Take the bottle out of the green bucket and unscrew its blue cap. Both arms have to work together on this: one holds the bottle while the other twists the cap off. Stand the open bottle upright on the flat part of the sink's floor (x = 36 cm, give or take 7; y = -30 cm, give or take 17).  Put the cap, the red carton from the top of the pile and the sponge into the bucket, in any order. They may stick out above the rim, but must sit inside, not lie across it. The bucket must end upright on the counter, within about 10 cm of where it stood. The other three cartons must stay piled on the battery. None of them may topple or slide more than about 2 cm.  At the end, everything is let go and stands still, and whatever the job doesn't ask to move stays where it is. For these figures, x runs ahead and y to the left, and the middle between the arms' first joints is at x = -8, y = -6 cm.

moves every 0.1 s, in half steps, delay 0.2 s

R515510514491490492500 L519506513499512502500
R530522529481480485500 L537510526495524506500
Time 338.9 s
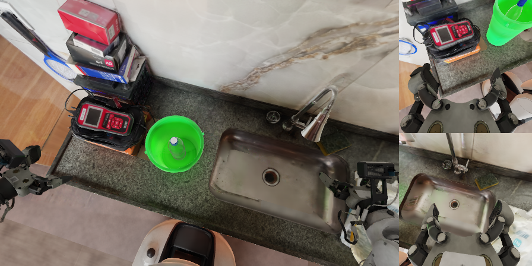C569 R607647276502560580600499499121e595657166 L399642282549557566580500440121e386645177

R544544549470474476490e587412532 L563516544490536509490e422440555
R550560562464470469490e589396553 L581520553487544512490e407416578
R552576562459464460489 L592526550482548518486
R545574566462460457494 L594522549483544520492
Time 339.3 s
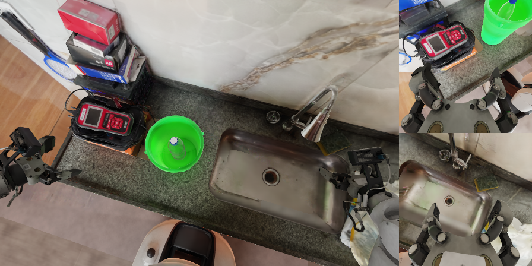C569 R611654284497571570598488516115e603649172 L408644289558561554568501427115e378639185

R531564562468456455493e508458596 L596510542484538522489e444390627
R520554559470450457495e501458587 L594504536484534524492e461372627
R520540546473448460495 L589504524484528524489
R516532539474448464500 L583500519487522525493
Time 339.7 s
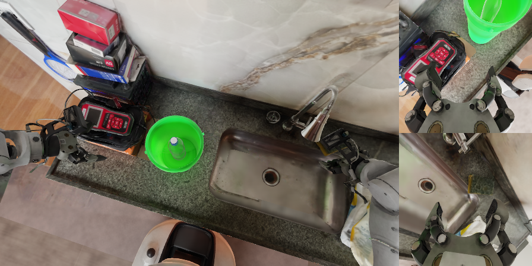C569 R619670295504587549580467550105e609638189 L427647298561574529544499410100e365619208

R511520530481458472500 L581494513489520526489
R504512522486470481500e523424527 L580490509489518526492
R514506511488476483500 L580488503490514528488
R528502504488478481500 L584488500491512532492
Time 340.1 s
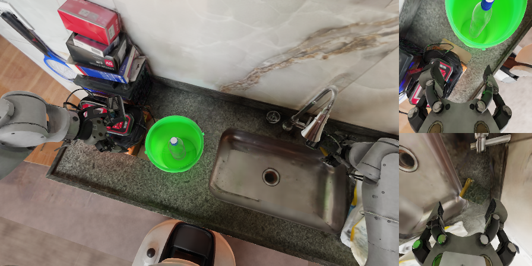C569 R622676301510592538552462576102e608632200 L443646302552584514531497405090e364595229

R523502506488476481500e511406524 L590482494491512534486
R523498506488476481500 L592478493494510537490
R525496507488474481500 L591480489496508541485
R517498509486470481500 L590480487496506541490
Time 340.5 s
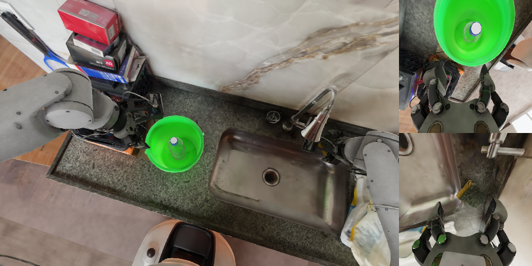C569 R623679304513594532531465588102e612613205 L462642301531595503524495403073e384569248

R519496509482466476500 L570490489498500536494
R518496511482464474500 L550500493498496530500
R521496515477454471500 L524504497499498517500
R519500515472446471500 L510502499
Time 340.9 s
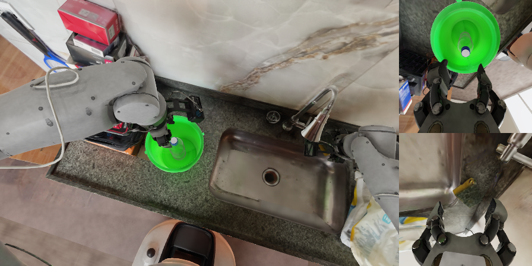C569 R626680305519595526506473596102e608599213 L477639299505600500524499403061e409556258

R516498512478456475500 Le514484492
R509498510484468482500 Le516482489
R506498505491484490500e471482523
R503498503499496496500e483486513
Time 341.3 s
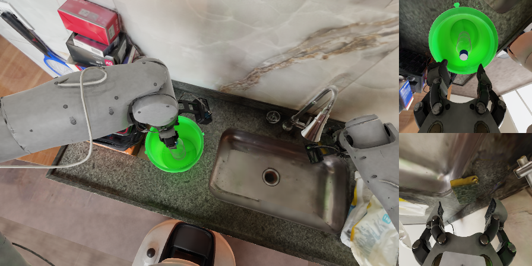C569 R629680307527594519471490595102e600593222 L480639299501600500524500403061e416554259

R505496503
hold
hold
hold
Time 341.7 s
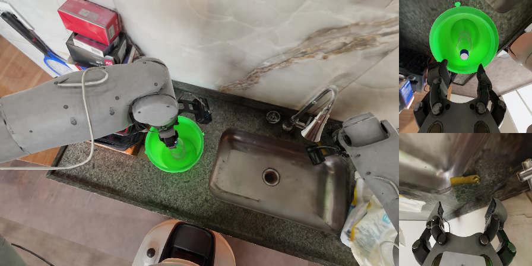C569 R630680307529594518467492594102e597591224 L479639299500600500524500403061e416553259

hold
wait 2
R505518503 L502518501
R509538503499498498500 L502536501
R511552501 L499548498499498502491
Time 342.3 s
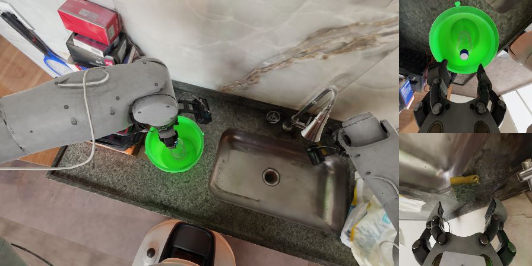C569 R630681308529594518466492594102e597592225 L480639299501600500524500403061e417553259

R508552500498498501500 L499550498498498501491
R506546498 L499544498498500501487
R503540497e484520515 L498538499499500502492
R499526498498500501460e483508513 L498522499501500502460
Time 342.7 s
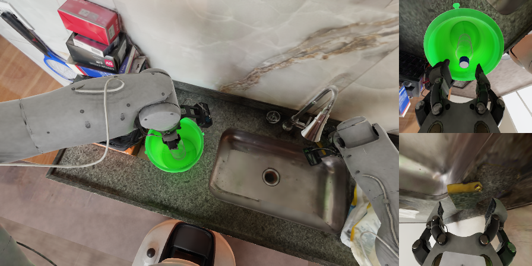C569 R632689309530594519465492593102e595597227 L480648299501600500525500403051e418555261

R504508499497498497460 L498510499500500500460
R502502499500500500460 L498504501500500500466
R499502498500500500460 L498502501500500500475
R499502498500500500460 L498502501500500500475
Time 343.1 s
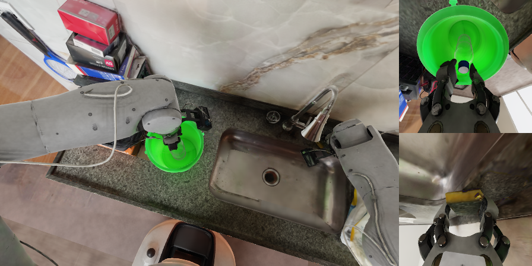C569 R632693309530594518465493593069e593599229 L480651299500600500524500403025e419556262

R499500498500500500460 L498502501500500500475
R502500499500500500460
hold
hold
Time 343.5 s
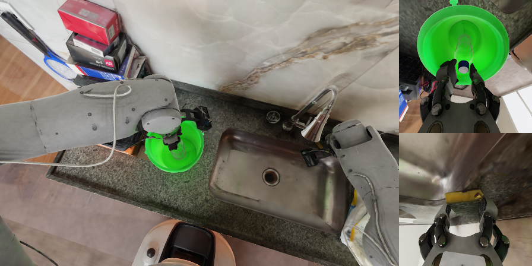C569 R632693309530594518464493593068e593599229 L480651299500600500524500403025e418556262

hold
hold
R498478499 L500478500
R495456497 L500456500
R490440495501502510490 L505422503
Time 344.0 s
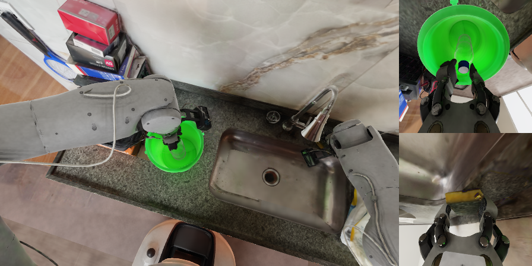C569 R632693308529594518464493593068e593598228 L480651299500600500524500403025e418556261

R482442489502502520490 L506402507
R450456465506506525490 L506380507
R418470443508508527490 L506366507
R394472432509512524490e547434419 L505358511519496501490e509440441
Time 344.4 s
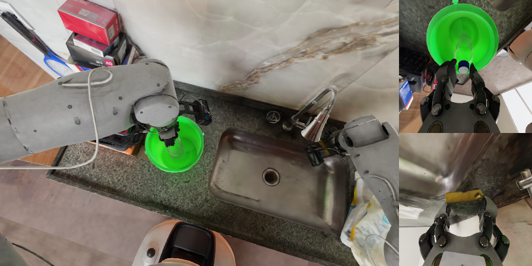C569 R627683306521596519466489593067e597590224 L479637298499600499524499403025e417551257

R392466432510516518490e536440425 L502360514533492505490e516428422
R394460432507518510490 L490390522555492511490
R394456434507520508490 L480424531568494511490
R393442442507522508490 L467474537570504510490
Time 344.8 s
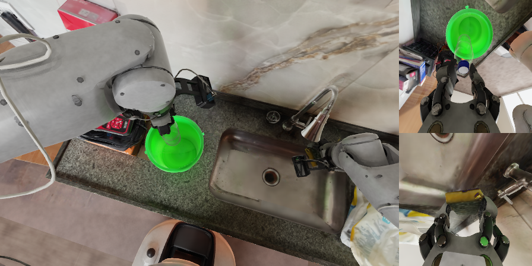C569 R607678294509597523479479596067e605579210 L479612301496599515528515405025e418542247

R396436446506524507490 L460504548571512508490e470476436
R399424455505528503490e470432482 L447536553567520507490e458492458
R401420461502530499490e457426494 L443548559564526506490
R407412476499532498490 L433554556556534504490
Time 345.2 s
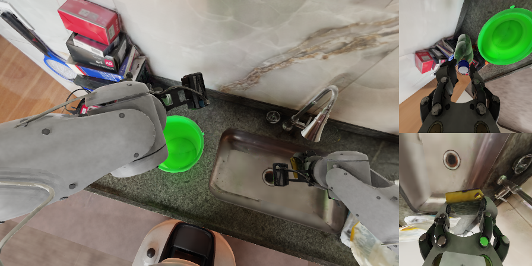C569 R589669283508596525496475597067e607572201 L474607310492582556525556421025e414535234

R406408486498534501490 L430552552552542505490
R407406503498536501490 L422532540543544504490
R405408512497536503490 L415522523531546507490
R399416526497534505490e434472539 L409488504521546506490e406532417
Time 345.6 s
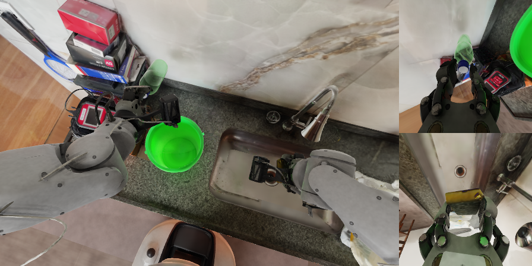C569 R566651276512597520526477594067e595557202 L461616324514545588502589454025e401539231

R393424534498534507490e435486547 L404470485509546510490e418526387
R382444538498532513490 L406440466499542511490
R379454543498528515490 L405428454490536516490
R377470543501526516490 L409420442483532520490
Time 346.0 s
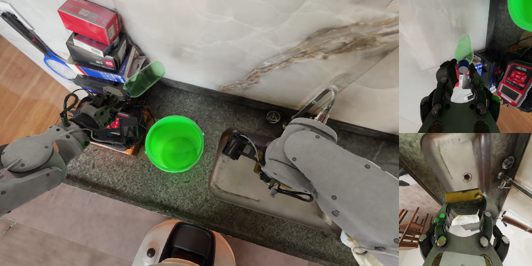C569 R546635280511598513552483584067e582551210 L447617321545539580481592466025e388543216

R375478544503524518490 L414422436475528522490
R372490541503520518490 L433434449479518519490
R372496541506518519490 L450448467486510515490
R370504539508516520490 L476472484494506508490e502500487
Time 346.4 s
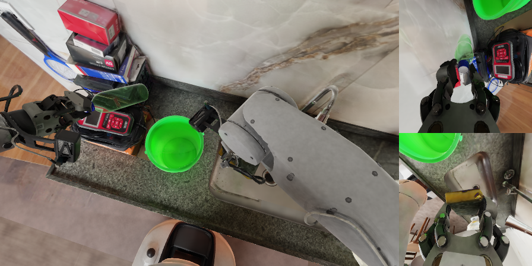C569 R522629289501599513569490572067e568551219 L431605308556559558460581457025e391540197

R371508537510516520490 L492482500e494506493
R372512534512514519490e449540540 L501488504
R374514534512512519490e454546541 L501490504
R399514524510508518490 L501490504
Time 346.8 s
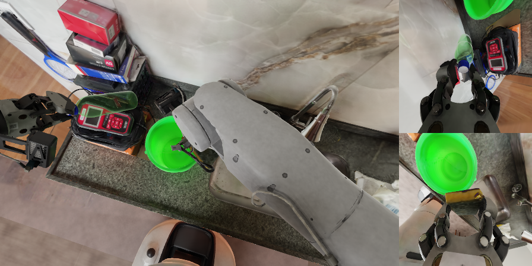C569 R497629297489597521579496561067e556556226 L426602304555565553454576454025e393539194

R425512516508504512490 L501490504
R463506509504502505490 L501492504
R486502502 L501496502
hold
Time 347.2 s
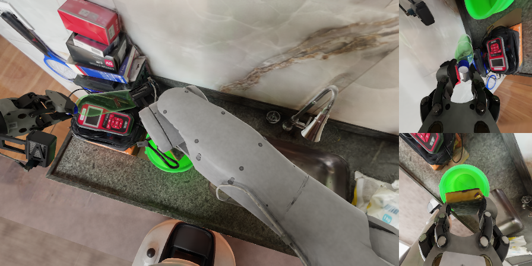C569 R479631302481594528583500556067e549562231 L427601304555565553454576455025e393539194

hold
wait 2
R499524498
R499548498
R504580499
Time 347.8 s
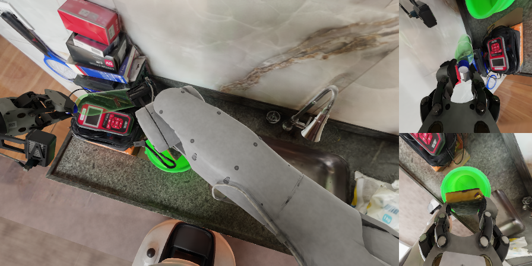C569 R478631302480594528583500556067e548563232 L427600304555564554454577455025e393539194

R504596501
R506608498e516562533
R503608495e516570533
R498604492
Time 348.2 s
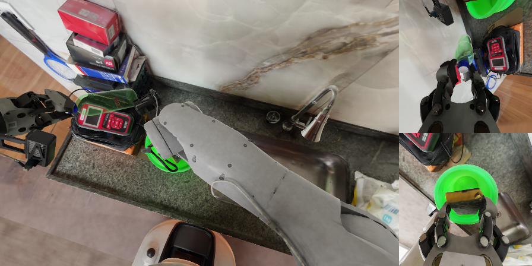C569 R478644302480594529583500556067e549567235 L427600304555564554454577455025e393539194

R498598494
R503582497
R501564496e504548513
R502548499e508544512
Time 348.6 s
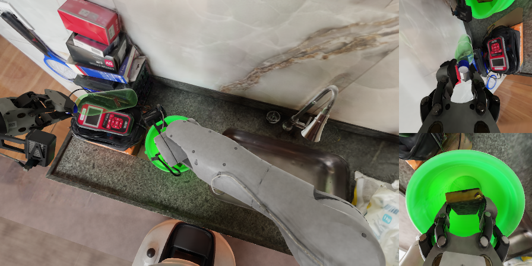C569 R478665302480594528583501556067e550580240 L427600304555564554454577455025e393539194

R499542496
R500524500500500500519
R502512501500500500519
R502504501500500500515
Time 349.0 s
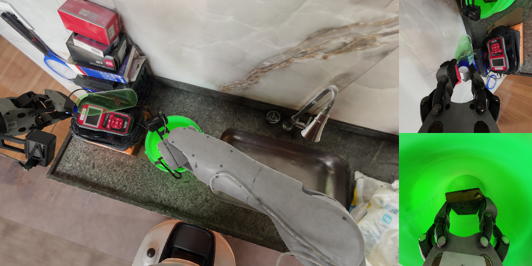C569 R478674302480594528583500556068e551587242 L427600304555564554454577455025e393539194

hold
hold
hold
hold
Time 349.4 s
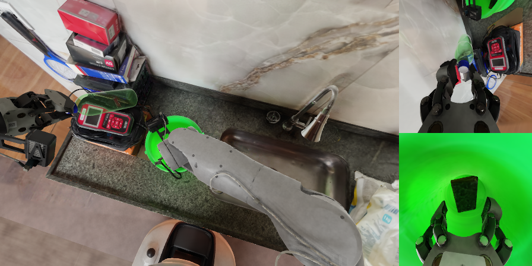C569 R478675302480594528583501556084e551588242 L427600304555564554454577455025e393539194

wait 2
R500478500
R500454500
R498420501
R496398501
R502380499493506512500e534470488
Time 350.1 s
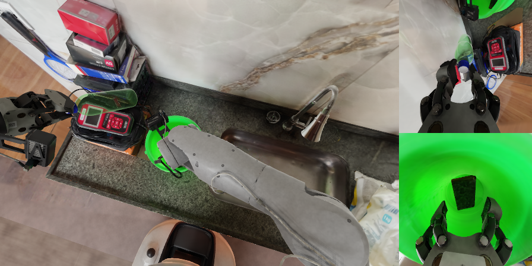C569 R478670302481594528583500556084e552585242 L427600304555564554454577455025e393539194

R509374495486512523500e553482490
R531376493481522535500 L517504501512506505490
R546378486479528540500 L536510502523512508490
R567384480480532544500 L570518498534522517490
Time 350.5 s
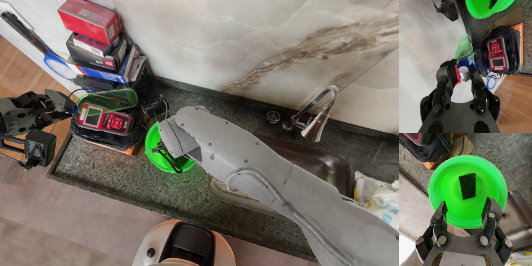C569 R479651301475594523584509553084e557579240 L427600304555564554454577455025e393539194

R574390476480536546500 L594520499545530524490
R578404474479542548500e627542451 L610520496547538530490
R574416474480546550500e621560445 L608520499543540533490
R558436476480548552500 L602520501540542536490e503492551
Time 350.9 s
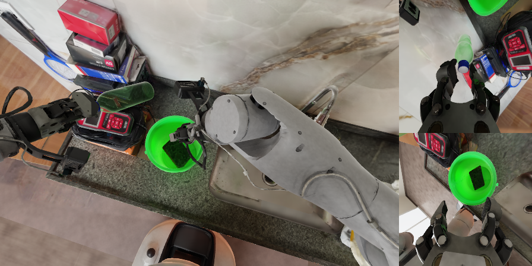C569 R490628296452586517586542530084e578578233 L439602306556556562440578483025e392540193

R546450480484550551500 L598520500540544536490e507490558
R529470485485548546500 L591518498539546534490
R516482489485546542500e549572456 L584524496538548535490
R500492494486546538505e531558465 L574526495535548533490
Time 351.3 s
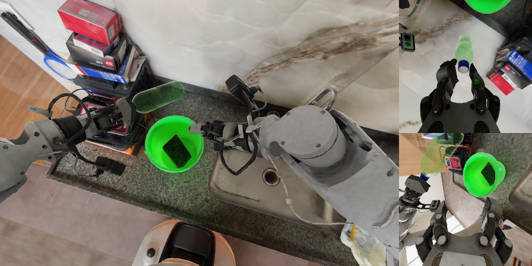C569 R502613292431566530566575490084e600593222 L462605307562549561423555532025e394538203

R493498498489544533505 L568524496534546529490
R482502501490544530500 L548518498525536522490
R476504505488548531500 L533516498517526516490e507502536
R469504507487552527500e485512519 L515508502509512508490e498504520
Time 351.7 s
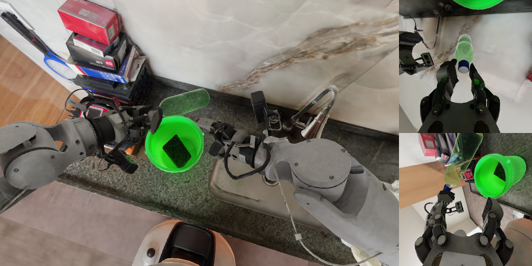C569 R502611293429550550536586464088e606605216 L476609305570549552431526568025e398535213

R464504511486554523500e464504540 L504504501
R463502515486556515500
R462498518484556509500 L499502502
R464496511486540502500 L497502503
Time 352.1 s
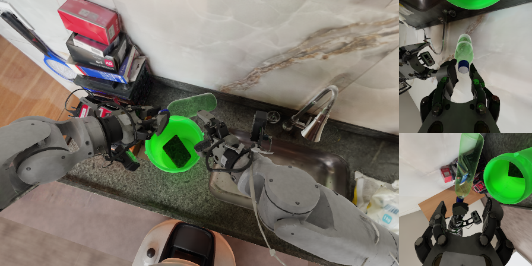C569 R500612298448543573500586449089e601608221 L480610305572550549436519575025e399536217

R469492509487526498500 L499502502
R483494505493514498500
R487494500
R495500497
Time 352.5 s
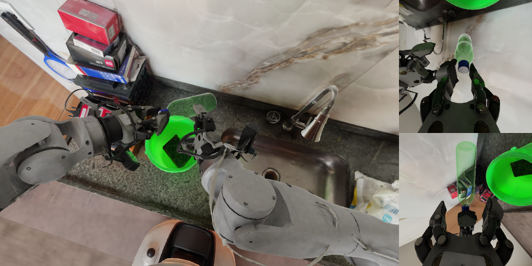C569 R496612301468550580483580443089e589605232 L480610305572550549436518575025e399536217

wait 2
R498498499
hold
R493508512
R487516527
R483528541
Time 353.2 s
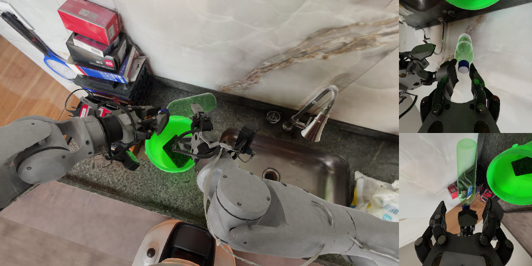C569 R495611301470551581482580443089e587604233 L479610305571550549436518575025e399536217

R480532546e482498510
R483532541e484496509
R488524535
R490518528500498500491
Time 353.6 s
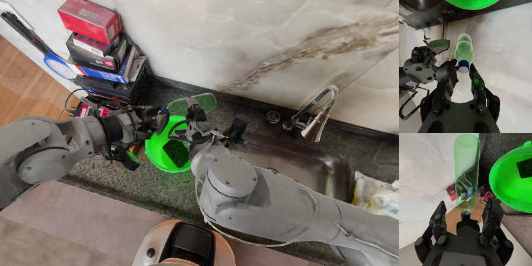C569 R491616309469550581482580443089e584605235 L479610305571550549436518575025e399536217

R490518524500498500491
R494512516500500500460
R495506506498500501460
R498502501498500501460
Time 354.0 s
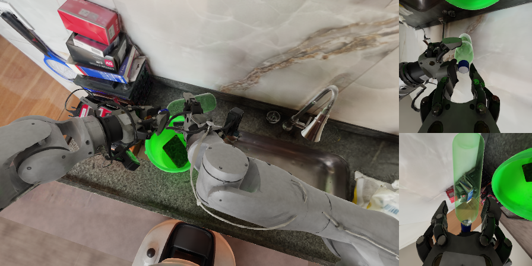C569 R489619315469550581483581443081e581605236 L479610305571550549436518575025e399536217

R501500502500500500460
R501498502500500500460
R501498502500500500460
L499500498481488487490
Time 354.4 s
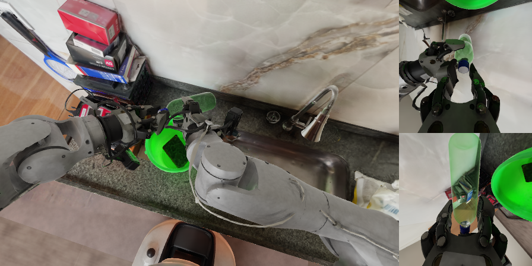C569 R489620315469551581483580443056e581606236 L479610305571550549436518574025e399536217

L499500498463476476490
L499500498442460461490
L499498498427450451490
L499498496421446446490
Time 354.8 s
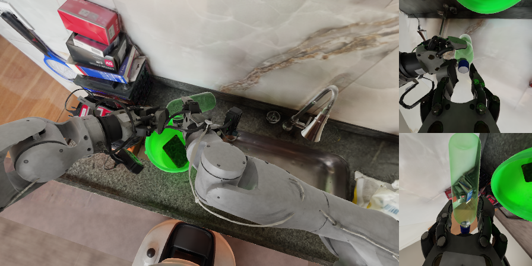C569 R489620315469551580483580443056e581606237 L479610306571550549431540559025e397537217

L501498496421446446490
L501498496423446446490e447542510
L501498496423446444490e445546512
L501496496421446444490
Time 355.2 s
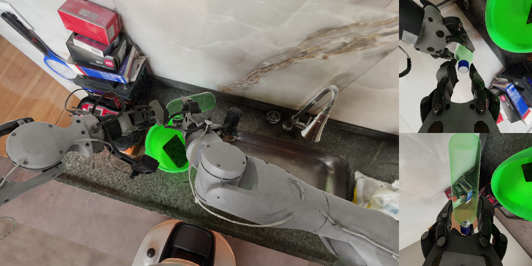C569 R489620315469551580483580443056e581606237 L479610306571550550444583495025e391541218

L501498496421448446490
L501498498423448446490
L501500496421446446490e466540510
L499498496421446446490e466542510
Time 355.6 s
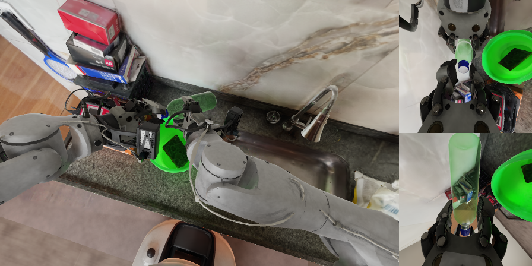C569 R489620315470551581483580443056e581606237 L478610305571550549494574433025e383549220

L501498496421446444490
L501498498423446446490
L501498496423448446490
L499498496421448446490e470550511
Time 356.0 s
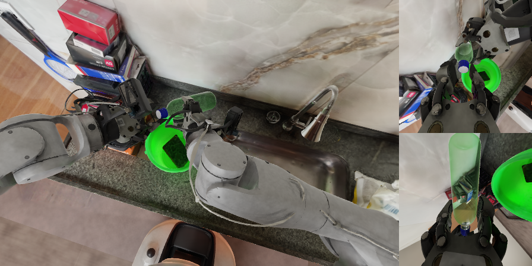C569 R489620315469551581483580443056e581606236 L478610305571550550547518414025e377556222

L499498496421448446490e469558514
L501498498421446444490
L501498498423446446490
L501498498442460459490
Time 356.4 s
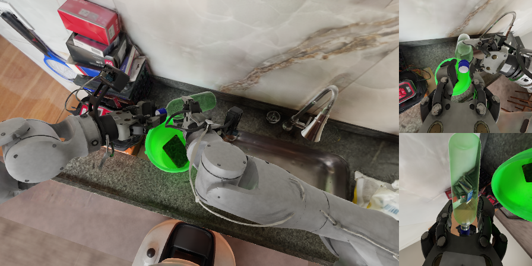C569 R489620315469551581483580443056e581606236 L478610304571550549570450449025e372564224

L499500498460472470490
L492494494479486485490
L486490489494496495490
L479484485e480544483
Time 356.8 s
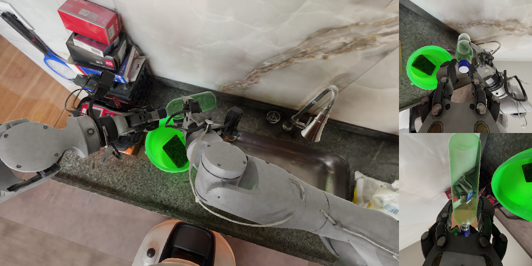C569 R489620315469551580483580443056e581606237 L478609304571550549561421492025e368572225

L476482482e480538477
L489482491
L498490499
hold
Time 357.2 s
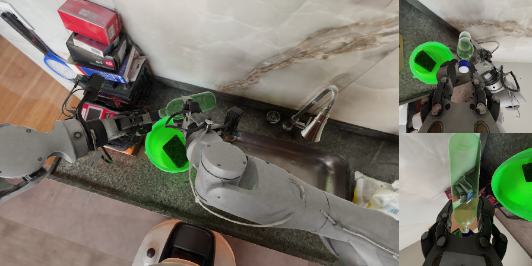C569 R489620315469551580483580443056e581606237 L474608301571550549560420495025e365578222

hold
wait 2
R520514492492508509490
R542526485485514519490
R574546476474524533490 L494510500500502515490
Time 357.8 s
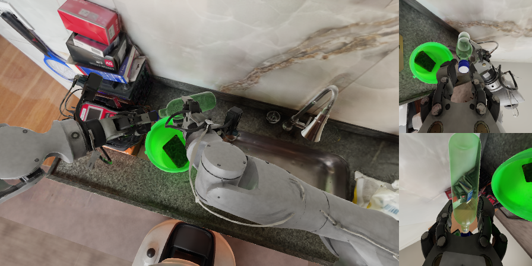C569 R489620315469551581483580443056e581606237 L474607301571550549560420494025e365579222

R597560469467530541490 L485520498502504529490
R609570465462530549490 L488544502505508544490
R612572464462528553490 L493568504507510558490
R612576464467522556490 L511596509508512567490
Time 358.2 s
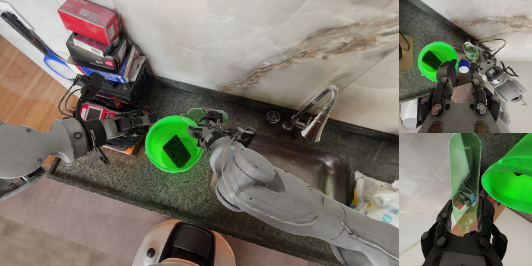C569 R501627311469557576458564435056e590613230 L472608301567556548567426492025e366577222

R611578467473518556490e572574370 L525610513508514569490
R614582464482512545490e562558360 L536616514505518565490
R611582460490508536490 L538614516503518564490e659438598
R613584458494508527490 L529588514503512551490e634468577
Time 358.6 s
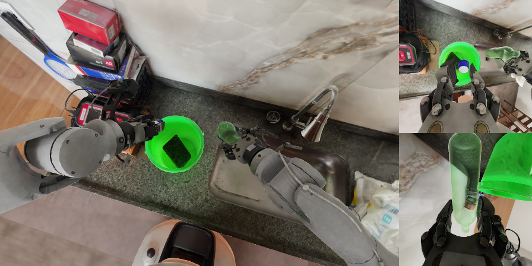C569 R521640304456558568430525433056e605627210 L473625303541577549591462483025e383552231

R614586455496506520490 L526564509503510537490
R610588456496506516490 L512532505501506518490
R606590458495508512490 L504512501
R567598472493506506490 L501500502
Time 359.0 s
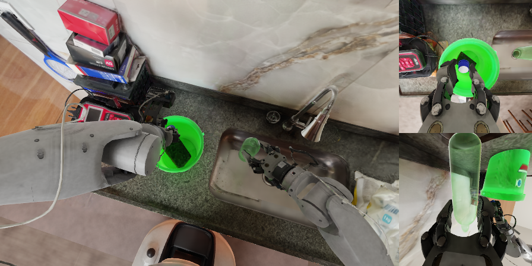C569 R543656295444548568425506434056e614630183 L479643306515586548596499473025e410543246

R533610484494504502490e488530483 Le513490494
R503612491e481546499 Le514490492
R496608493 L497498503
R493588496
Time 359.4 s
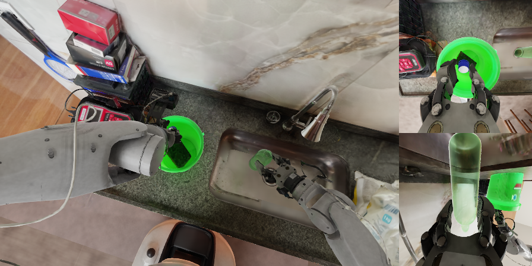C569 R556675291445547569422502437056e615630174 L479644306514587548596500472025e413543246

R492574494
R493538496
R494516495
R495502497
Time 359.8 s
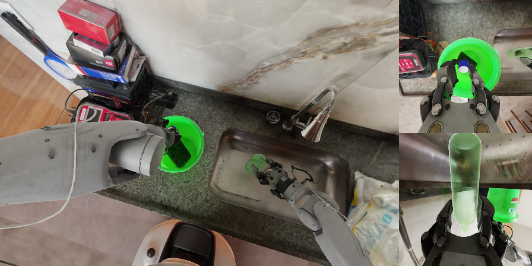C569 R556690291445547569422501437056e612636175 L479644306514586548596500473025e413542246

R495502497
R495502497
R495502497
R498502499
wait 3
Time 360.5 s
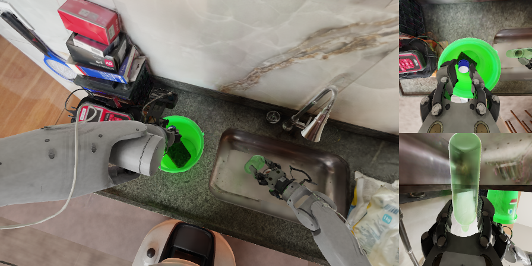C569 R555692291445547569422501437056e612637175 L479644306514586548596500472025e414542246

hold
R500510500 L500526500
R500520500 L502552499
R499528498501498502490 L498586492
R499528498 L500600492
R502528499 L497606490
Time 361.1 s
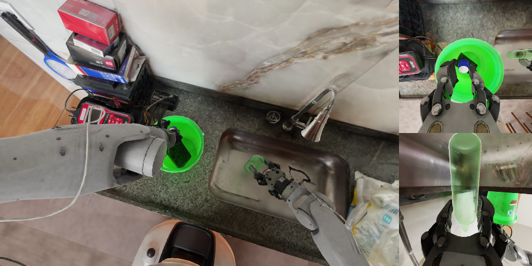C569 R555694291444547569423501437056e611638176 L480649307514586550596500473025e415545250

R500524500 L497606490
R500520500 L498592492
R500518500 L498580492
R500514500 L499562496
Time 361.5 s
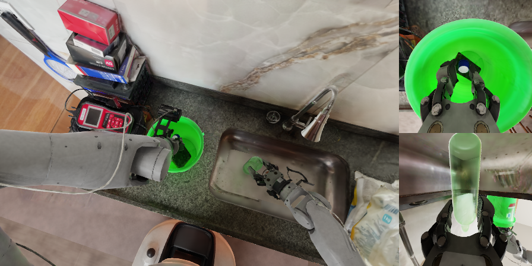C569 R555699291444546569423500436056e610640177 L480668307514586549596500472025e421554260

R499512498 L496552495e504540526
R499508498500500500535 L499530496498498501521e498526515
R500506500500500500535 L494520493496498501521
R500500500500500500529 L500500500500500500517
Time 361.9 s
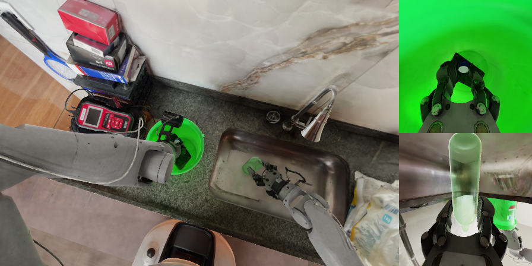C569 R555701291444546569423500436058e609641177 L480678307514586550596500472026e423560266

R500500500500500500510 L500500500
L503496503
hold
hold
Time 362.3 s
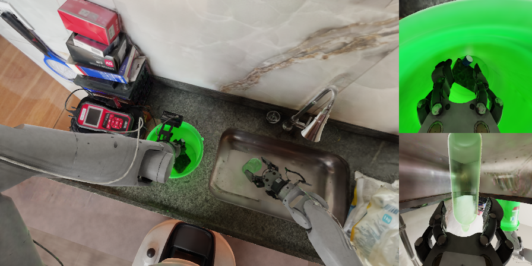C569 R555701291444546569423500436089e609641177 L480678307514586550596500473044e424560265

hold
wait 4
R511486488 L501478496
R520472475 L500456492
R528460469 L503428491
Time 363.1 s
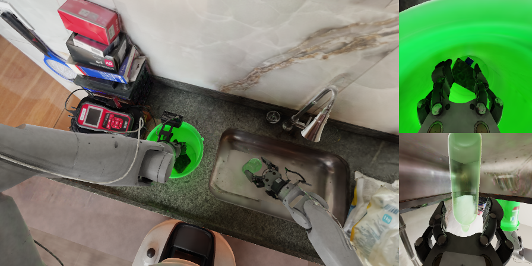C569 R555701290443546569423500436089e610640176 L480678307514586549596500472044e423559265

R530454468 L503414491
R529438470 L502394493504500501500
R526424475 L498384494505502503500
R520408482 L470386517519514515495
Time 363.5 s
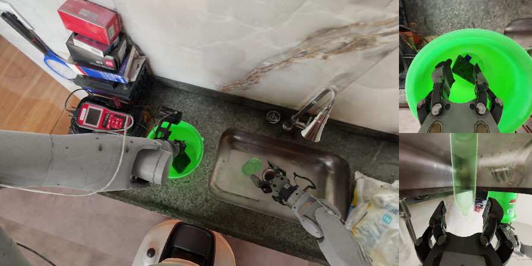C569 R559695285443546568423500436089e613635172 L480667305514586549596500472044e420553260

R516396485 L439394541531524528495
R516388489 L409422559533526532492
R516388489 L400440570531526528495
R512408490 L388456573528524529493
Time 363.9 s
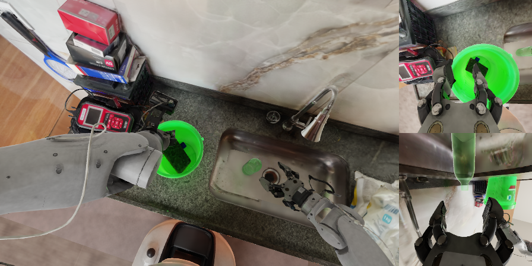C569 R563675281443546568423499437089e618622165 L473643310509579560590518462039e415540244

R510430493 L388460573528526529495
R505464496 L387460576528526529494e469498472
R504486501 L388460580526528530500e465504481
R500498500 L391460581525530528494
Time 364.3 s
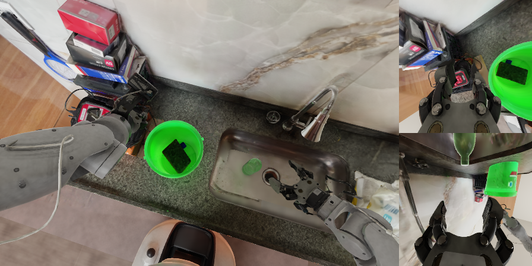C569 R564659279443546568423499437089e619613161 L453634325509567574574546450031e411536234

L389458581528530529495
L390456579527530534493
L391456577527532534495
L391454577526532536492e468524520
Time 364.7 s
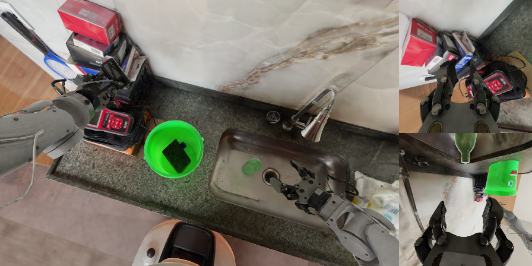C569 R565659279443546569423500436089e619612161 L435626339515555582551567446025e407537232

L389456575526530536495e460532527
L391452575527530534492
L388456573525528534494
L386460574525524534495
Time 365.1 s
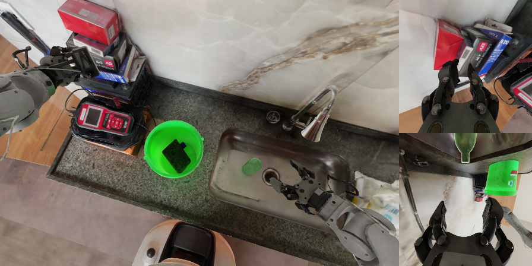C569 R565659279443546569423500436089e619612160 L416615355524543587518586453017e402540236

L387462576525522534500
L405476574525512528500e466574552
L427488576525506522500e470580553
L474508573513504509500
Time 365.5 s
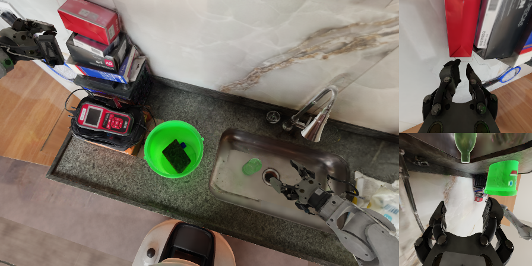C569 R565658279443546569423500436089e619612160 L395606370533533588487594469011e397550246

L506522569
L523524562
L521522554
L511514530
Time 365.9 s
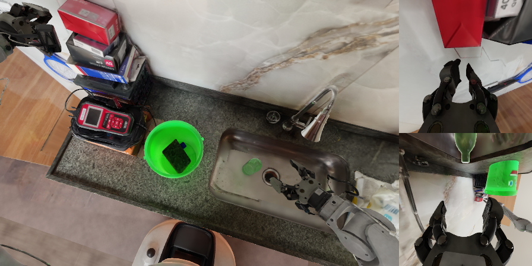C569 R565658279444546569423500436089e619612160 L389605386534526590478595480011e396566257

L505508509
hold
hold
hold
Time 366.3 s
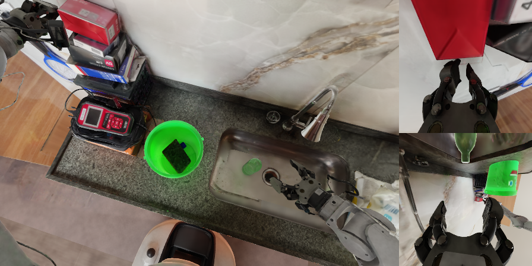C569 R565658279444546569423500436089e619612160 L391607392534527590477595480011e398571262

L508502498
L515502495
L520500492
L519500492
L520502492
L520502492
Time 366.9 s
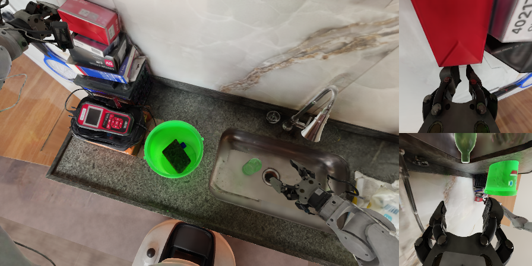C569 R565658279444546569423500436089e619612160 L394608391534527590478595480011e399569262

L522502491
L520500492
L513500494
L503500497
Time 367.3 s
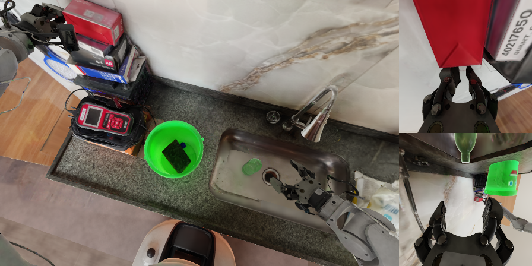C569 R565658279444546569423500436089e619612160 L398609389533527590478595480011e400566260

hold
hold
L484492482
L468484464
L466472435499492502506
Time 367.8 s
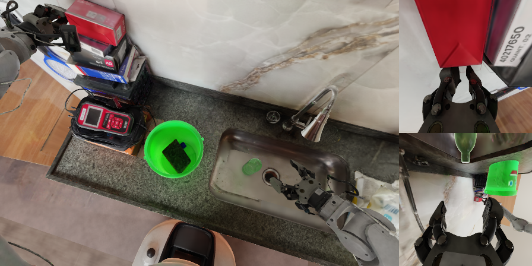C569 R565658279444546569423500436089e619612160 L399609388534527590477595480011e400563259

L472462414497488505506
L534444431497468505524
L586436460499450504521
L636456459505450503528e596420452
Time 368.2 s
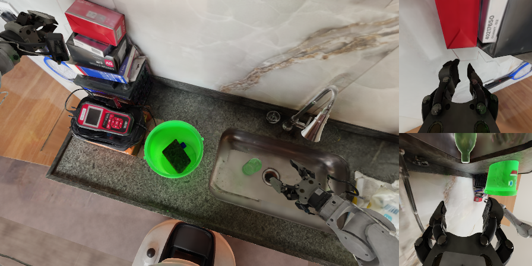C569 R565658279444546569423500436089e619612160 L394604376524529593477594476019e399552249

L637480455513450500517e591452475
L638516446517448501525
L636534445522448504518
L624576454522446510520
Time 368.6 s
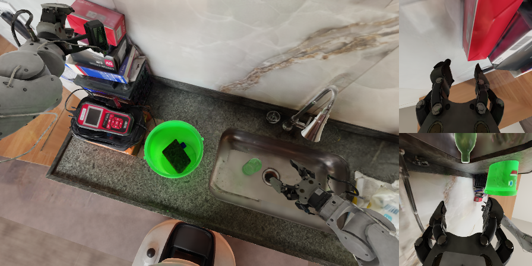C569 R565658279444546569423500436089e619612160 L411596369490524597485596475049e415538241

L611592467525444515511e676600591
L584592489520460517506e637614580
L556580506513474515500
L521540508507486508500
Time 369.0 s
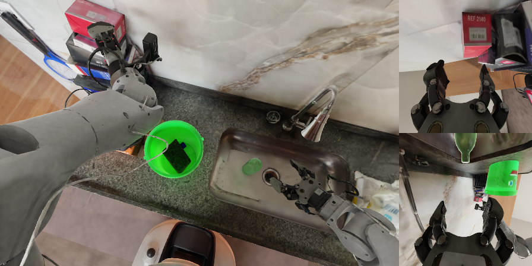C569 R565658279444546569423500436089e619612160 L435606360446501584486599491074e449548253

L508516506
L496500501
hold
hold
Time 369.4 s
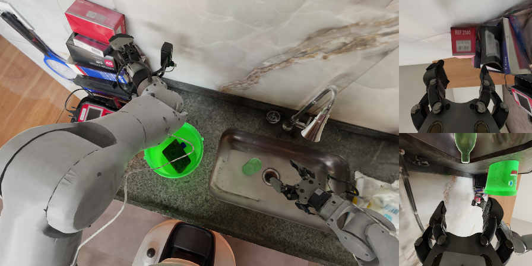C569 R565658279444546569423500436089e619612160 L441613361440494580482598493075e459560260

hold
L489500514
L483498528500496500500
L478498538
L479498542
L479500534
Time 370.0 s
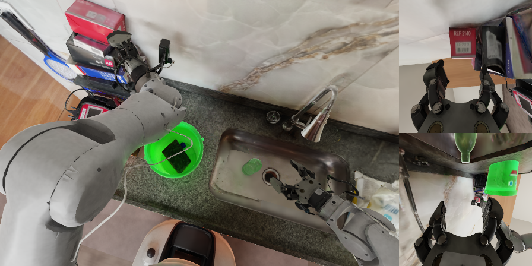C569 R565658279444546569423500436089e619612160 L439613364438494578482598493075e458561261

L482498524502498499500
L487500519
L488500516
L493500511500500500460
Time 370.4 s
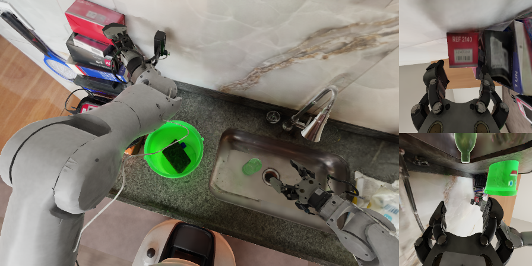C569 R565658279444546569423500436089e619612160 L435613370437494578483598494075e456565264

L495500506500500500460
L499500502499502502460
L499500502499502502460
L501500502500500500460
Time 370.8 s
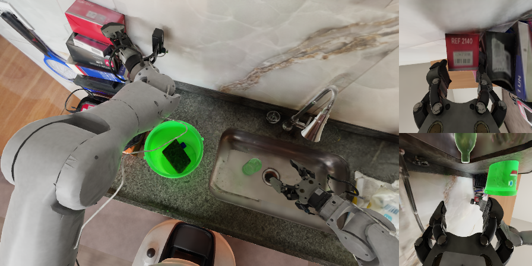C569 R565658279444546569423500436089e619612160 L433613371437494577483598494063e455566265

L501498502500500500460
hold
hold
hold
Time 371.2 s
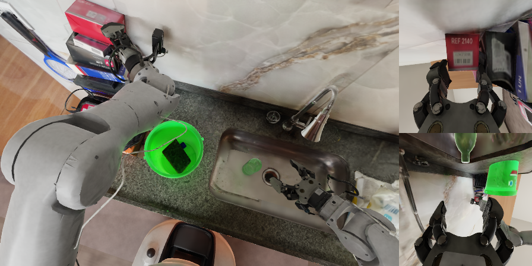C569 R565658279444546569423500436089e619612160 L433613372437494578482598493063e455565265

L509486489
L518474476
L533456457496502493490
L542442446492502486490
L557434426485506479490
L565438410480508475490
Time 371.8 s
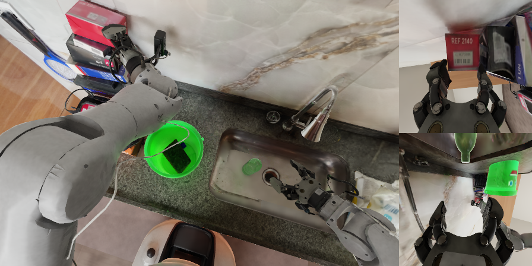C569 R565658279444546569423500436089e619612160 L437609366438499578485598489063e455558260

L572454399474512468490
L575468396471514465490
L569488398464520463490
L564500399461524462490
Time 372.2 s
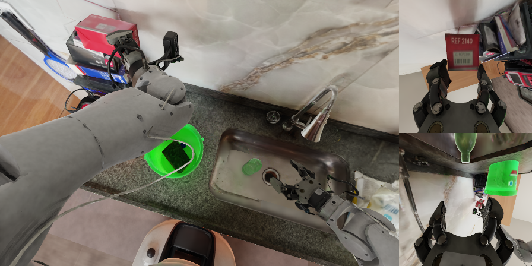C569 R565658279444546569423500436089e619612160 L450601347444525579502596471063e447541245

L548506410461524462490
L542510418459526462490e379498478
L531510428459526462490e375514487
L526510434461528462490
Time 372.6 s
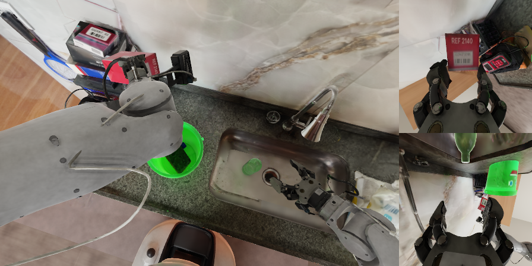C569 R565658279444546569423500436089e619612160 L461604328469560573518580442063e427533235

L520506442464528463490
L515504445462528463490
L512502450461528462490
L511500455463528461490
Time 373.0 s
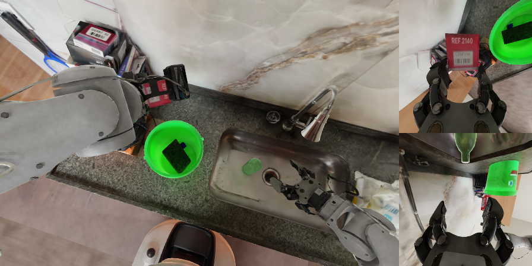C569 R565658279444546569423500436089e619612160 L466607316497582557520557420063e407537234

L513500459463528461490
L515504458463530461490e445564525
L521514458464530463490e457562530
L530518453466530462490
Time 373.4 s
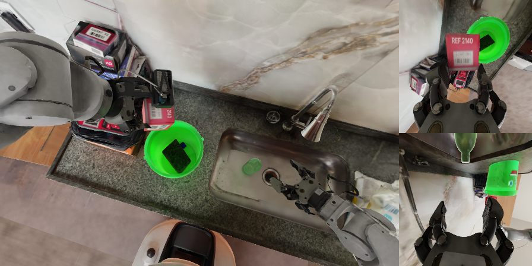C569 R565658279444546569423500436089e619612160 L469609304534591525509523403063e390549236

L534522461475522472490
L533524469484516480490
L521512481493510490490e495524518
L508504493e495516510
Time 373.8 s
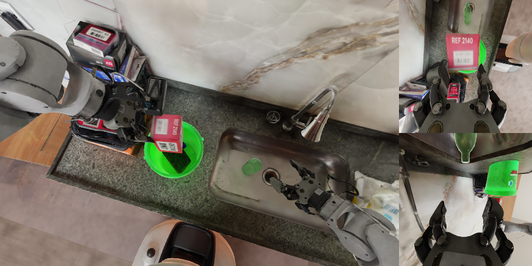C569 R565658279444546569423500436089e619612160 L474613296556583498493502400062e384558241

L504496499
L502496499
hold
L502496499
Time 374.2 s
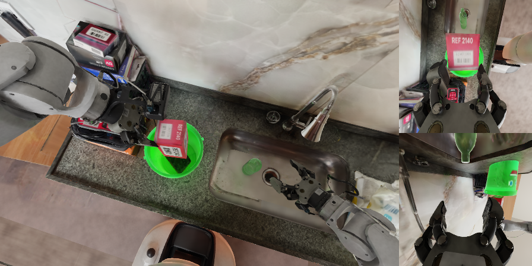C569 R565658279444546569423500436089e619612160 L476615294558581494490500401062e383561243

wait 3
L500522500
L500546500
L501574498
L501586496
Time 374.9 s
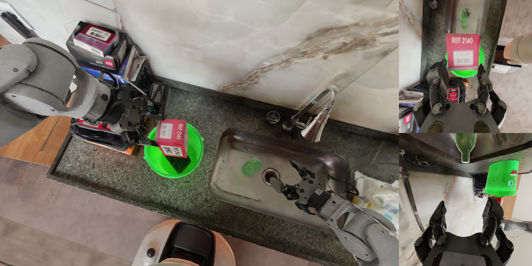C569 R565658279444546569423500436089e619612160 L476617294558581495490501400062e383563243

L498592494e489546520
L500590494e492546521
L503588495
L502588493
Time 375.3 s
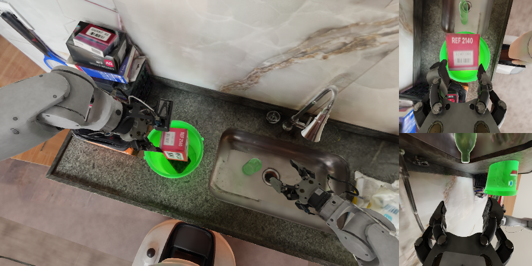C569 R565658279444546569423500436089e619612160 L476633295558582496490502400062e381569246

L500572494
L500556492
L499544496
L499540496
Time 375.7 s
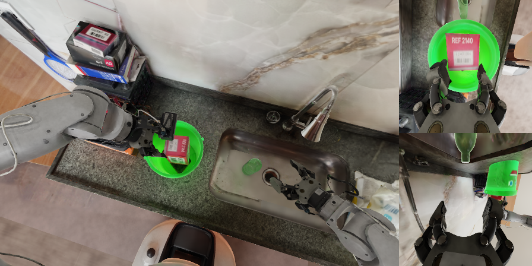C569 R565658279444546569423500436089e619612160 L476648295558581495490501400062e381575250

L499524496498500501523
L499512496498500501523
L499504498498500501520
L499506498498500501505
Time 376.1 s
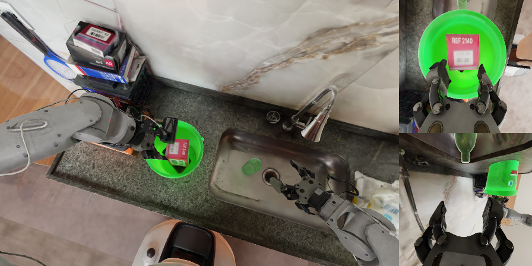C569 R565658279444546569423500436089e619612160 L476654294558581495490501400072e381577251

L498506499
L497506497
L499504498
hold
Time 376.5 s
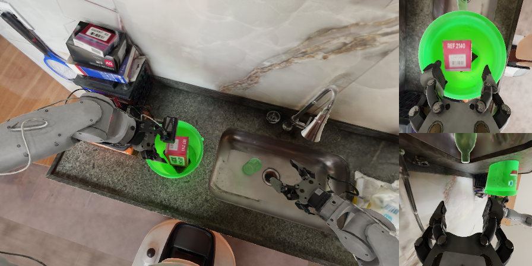C569 R565658279444546569423500436089e619612160 L476654294558581494490500400084e381577251

hold
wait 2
L490480501
L480462502
L474444510502496499500
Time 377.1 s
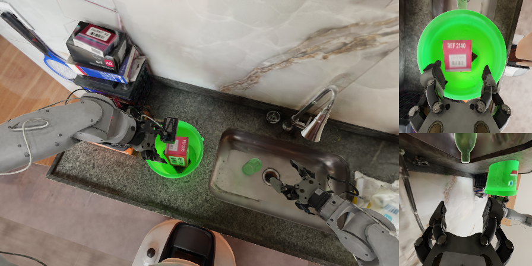C569 R565658279444546569423500436089e619612160 L476654294558581494490499401084e381577251

L472440511502494499500
L470422519504482499500
L468410526504472499500
L476418524504474499500
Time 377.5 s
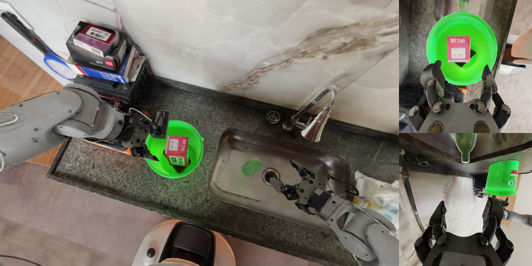C569 R565658279444546569423500436089e619612160 L471646294558581494492499400084e378576247

L482436518502480499500
L490466509502490499500
L497486505
L499496502
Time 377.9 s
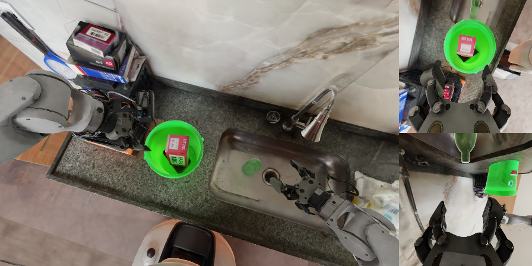C569 R565658279444546569423500436089e619612160 L466631299558581505510499401084e374575240

hold
hold
hold
hold
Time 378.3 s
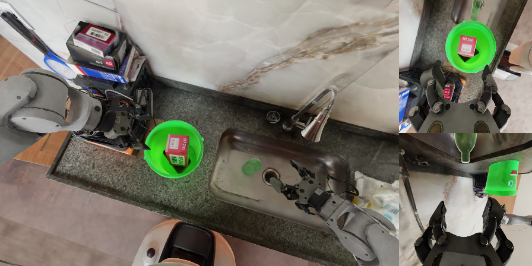C569 R565658279444546569423500436089e619612160 L466630299558581506511500401084e374575240

hold
hold
hold
hold
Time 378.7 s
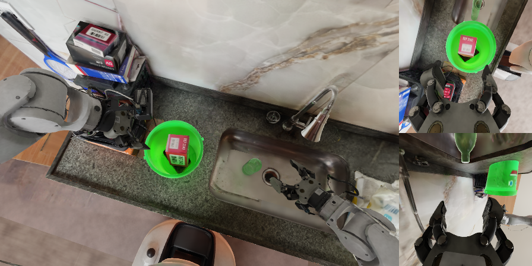C569 R565658279444546569423500436089e619612160 L466629299558581506511500401084e373575240

hold
hold
hold
hold
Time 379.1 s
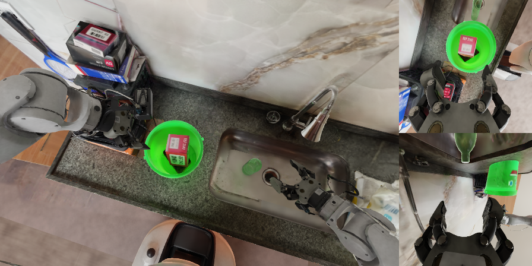C569 R565658279444546569423500436089e619612160 L466629299558581507511500401084e373575240

done
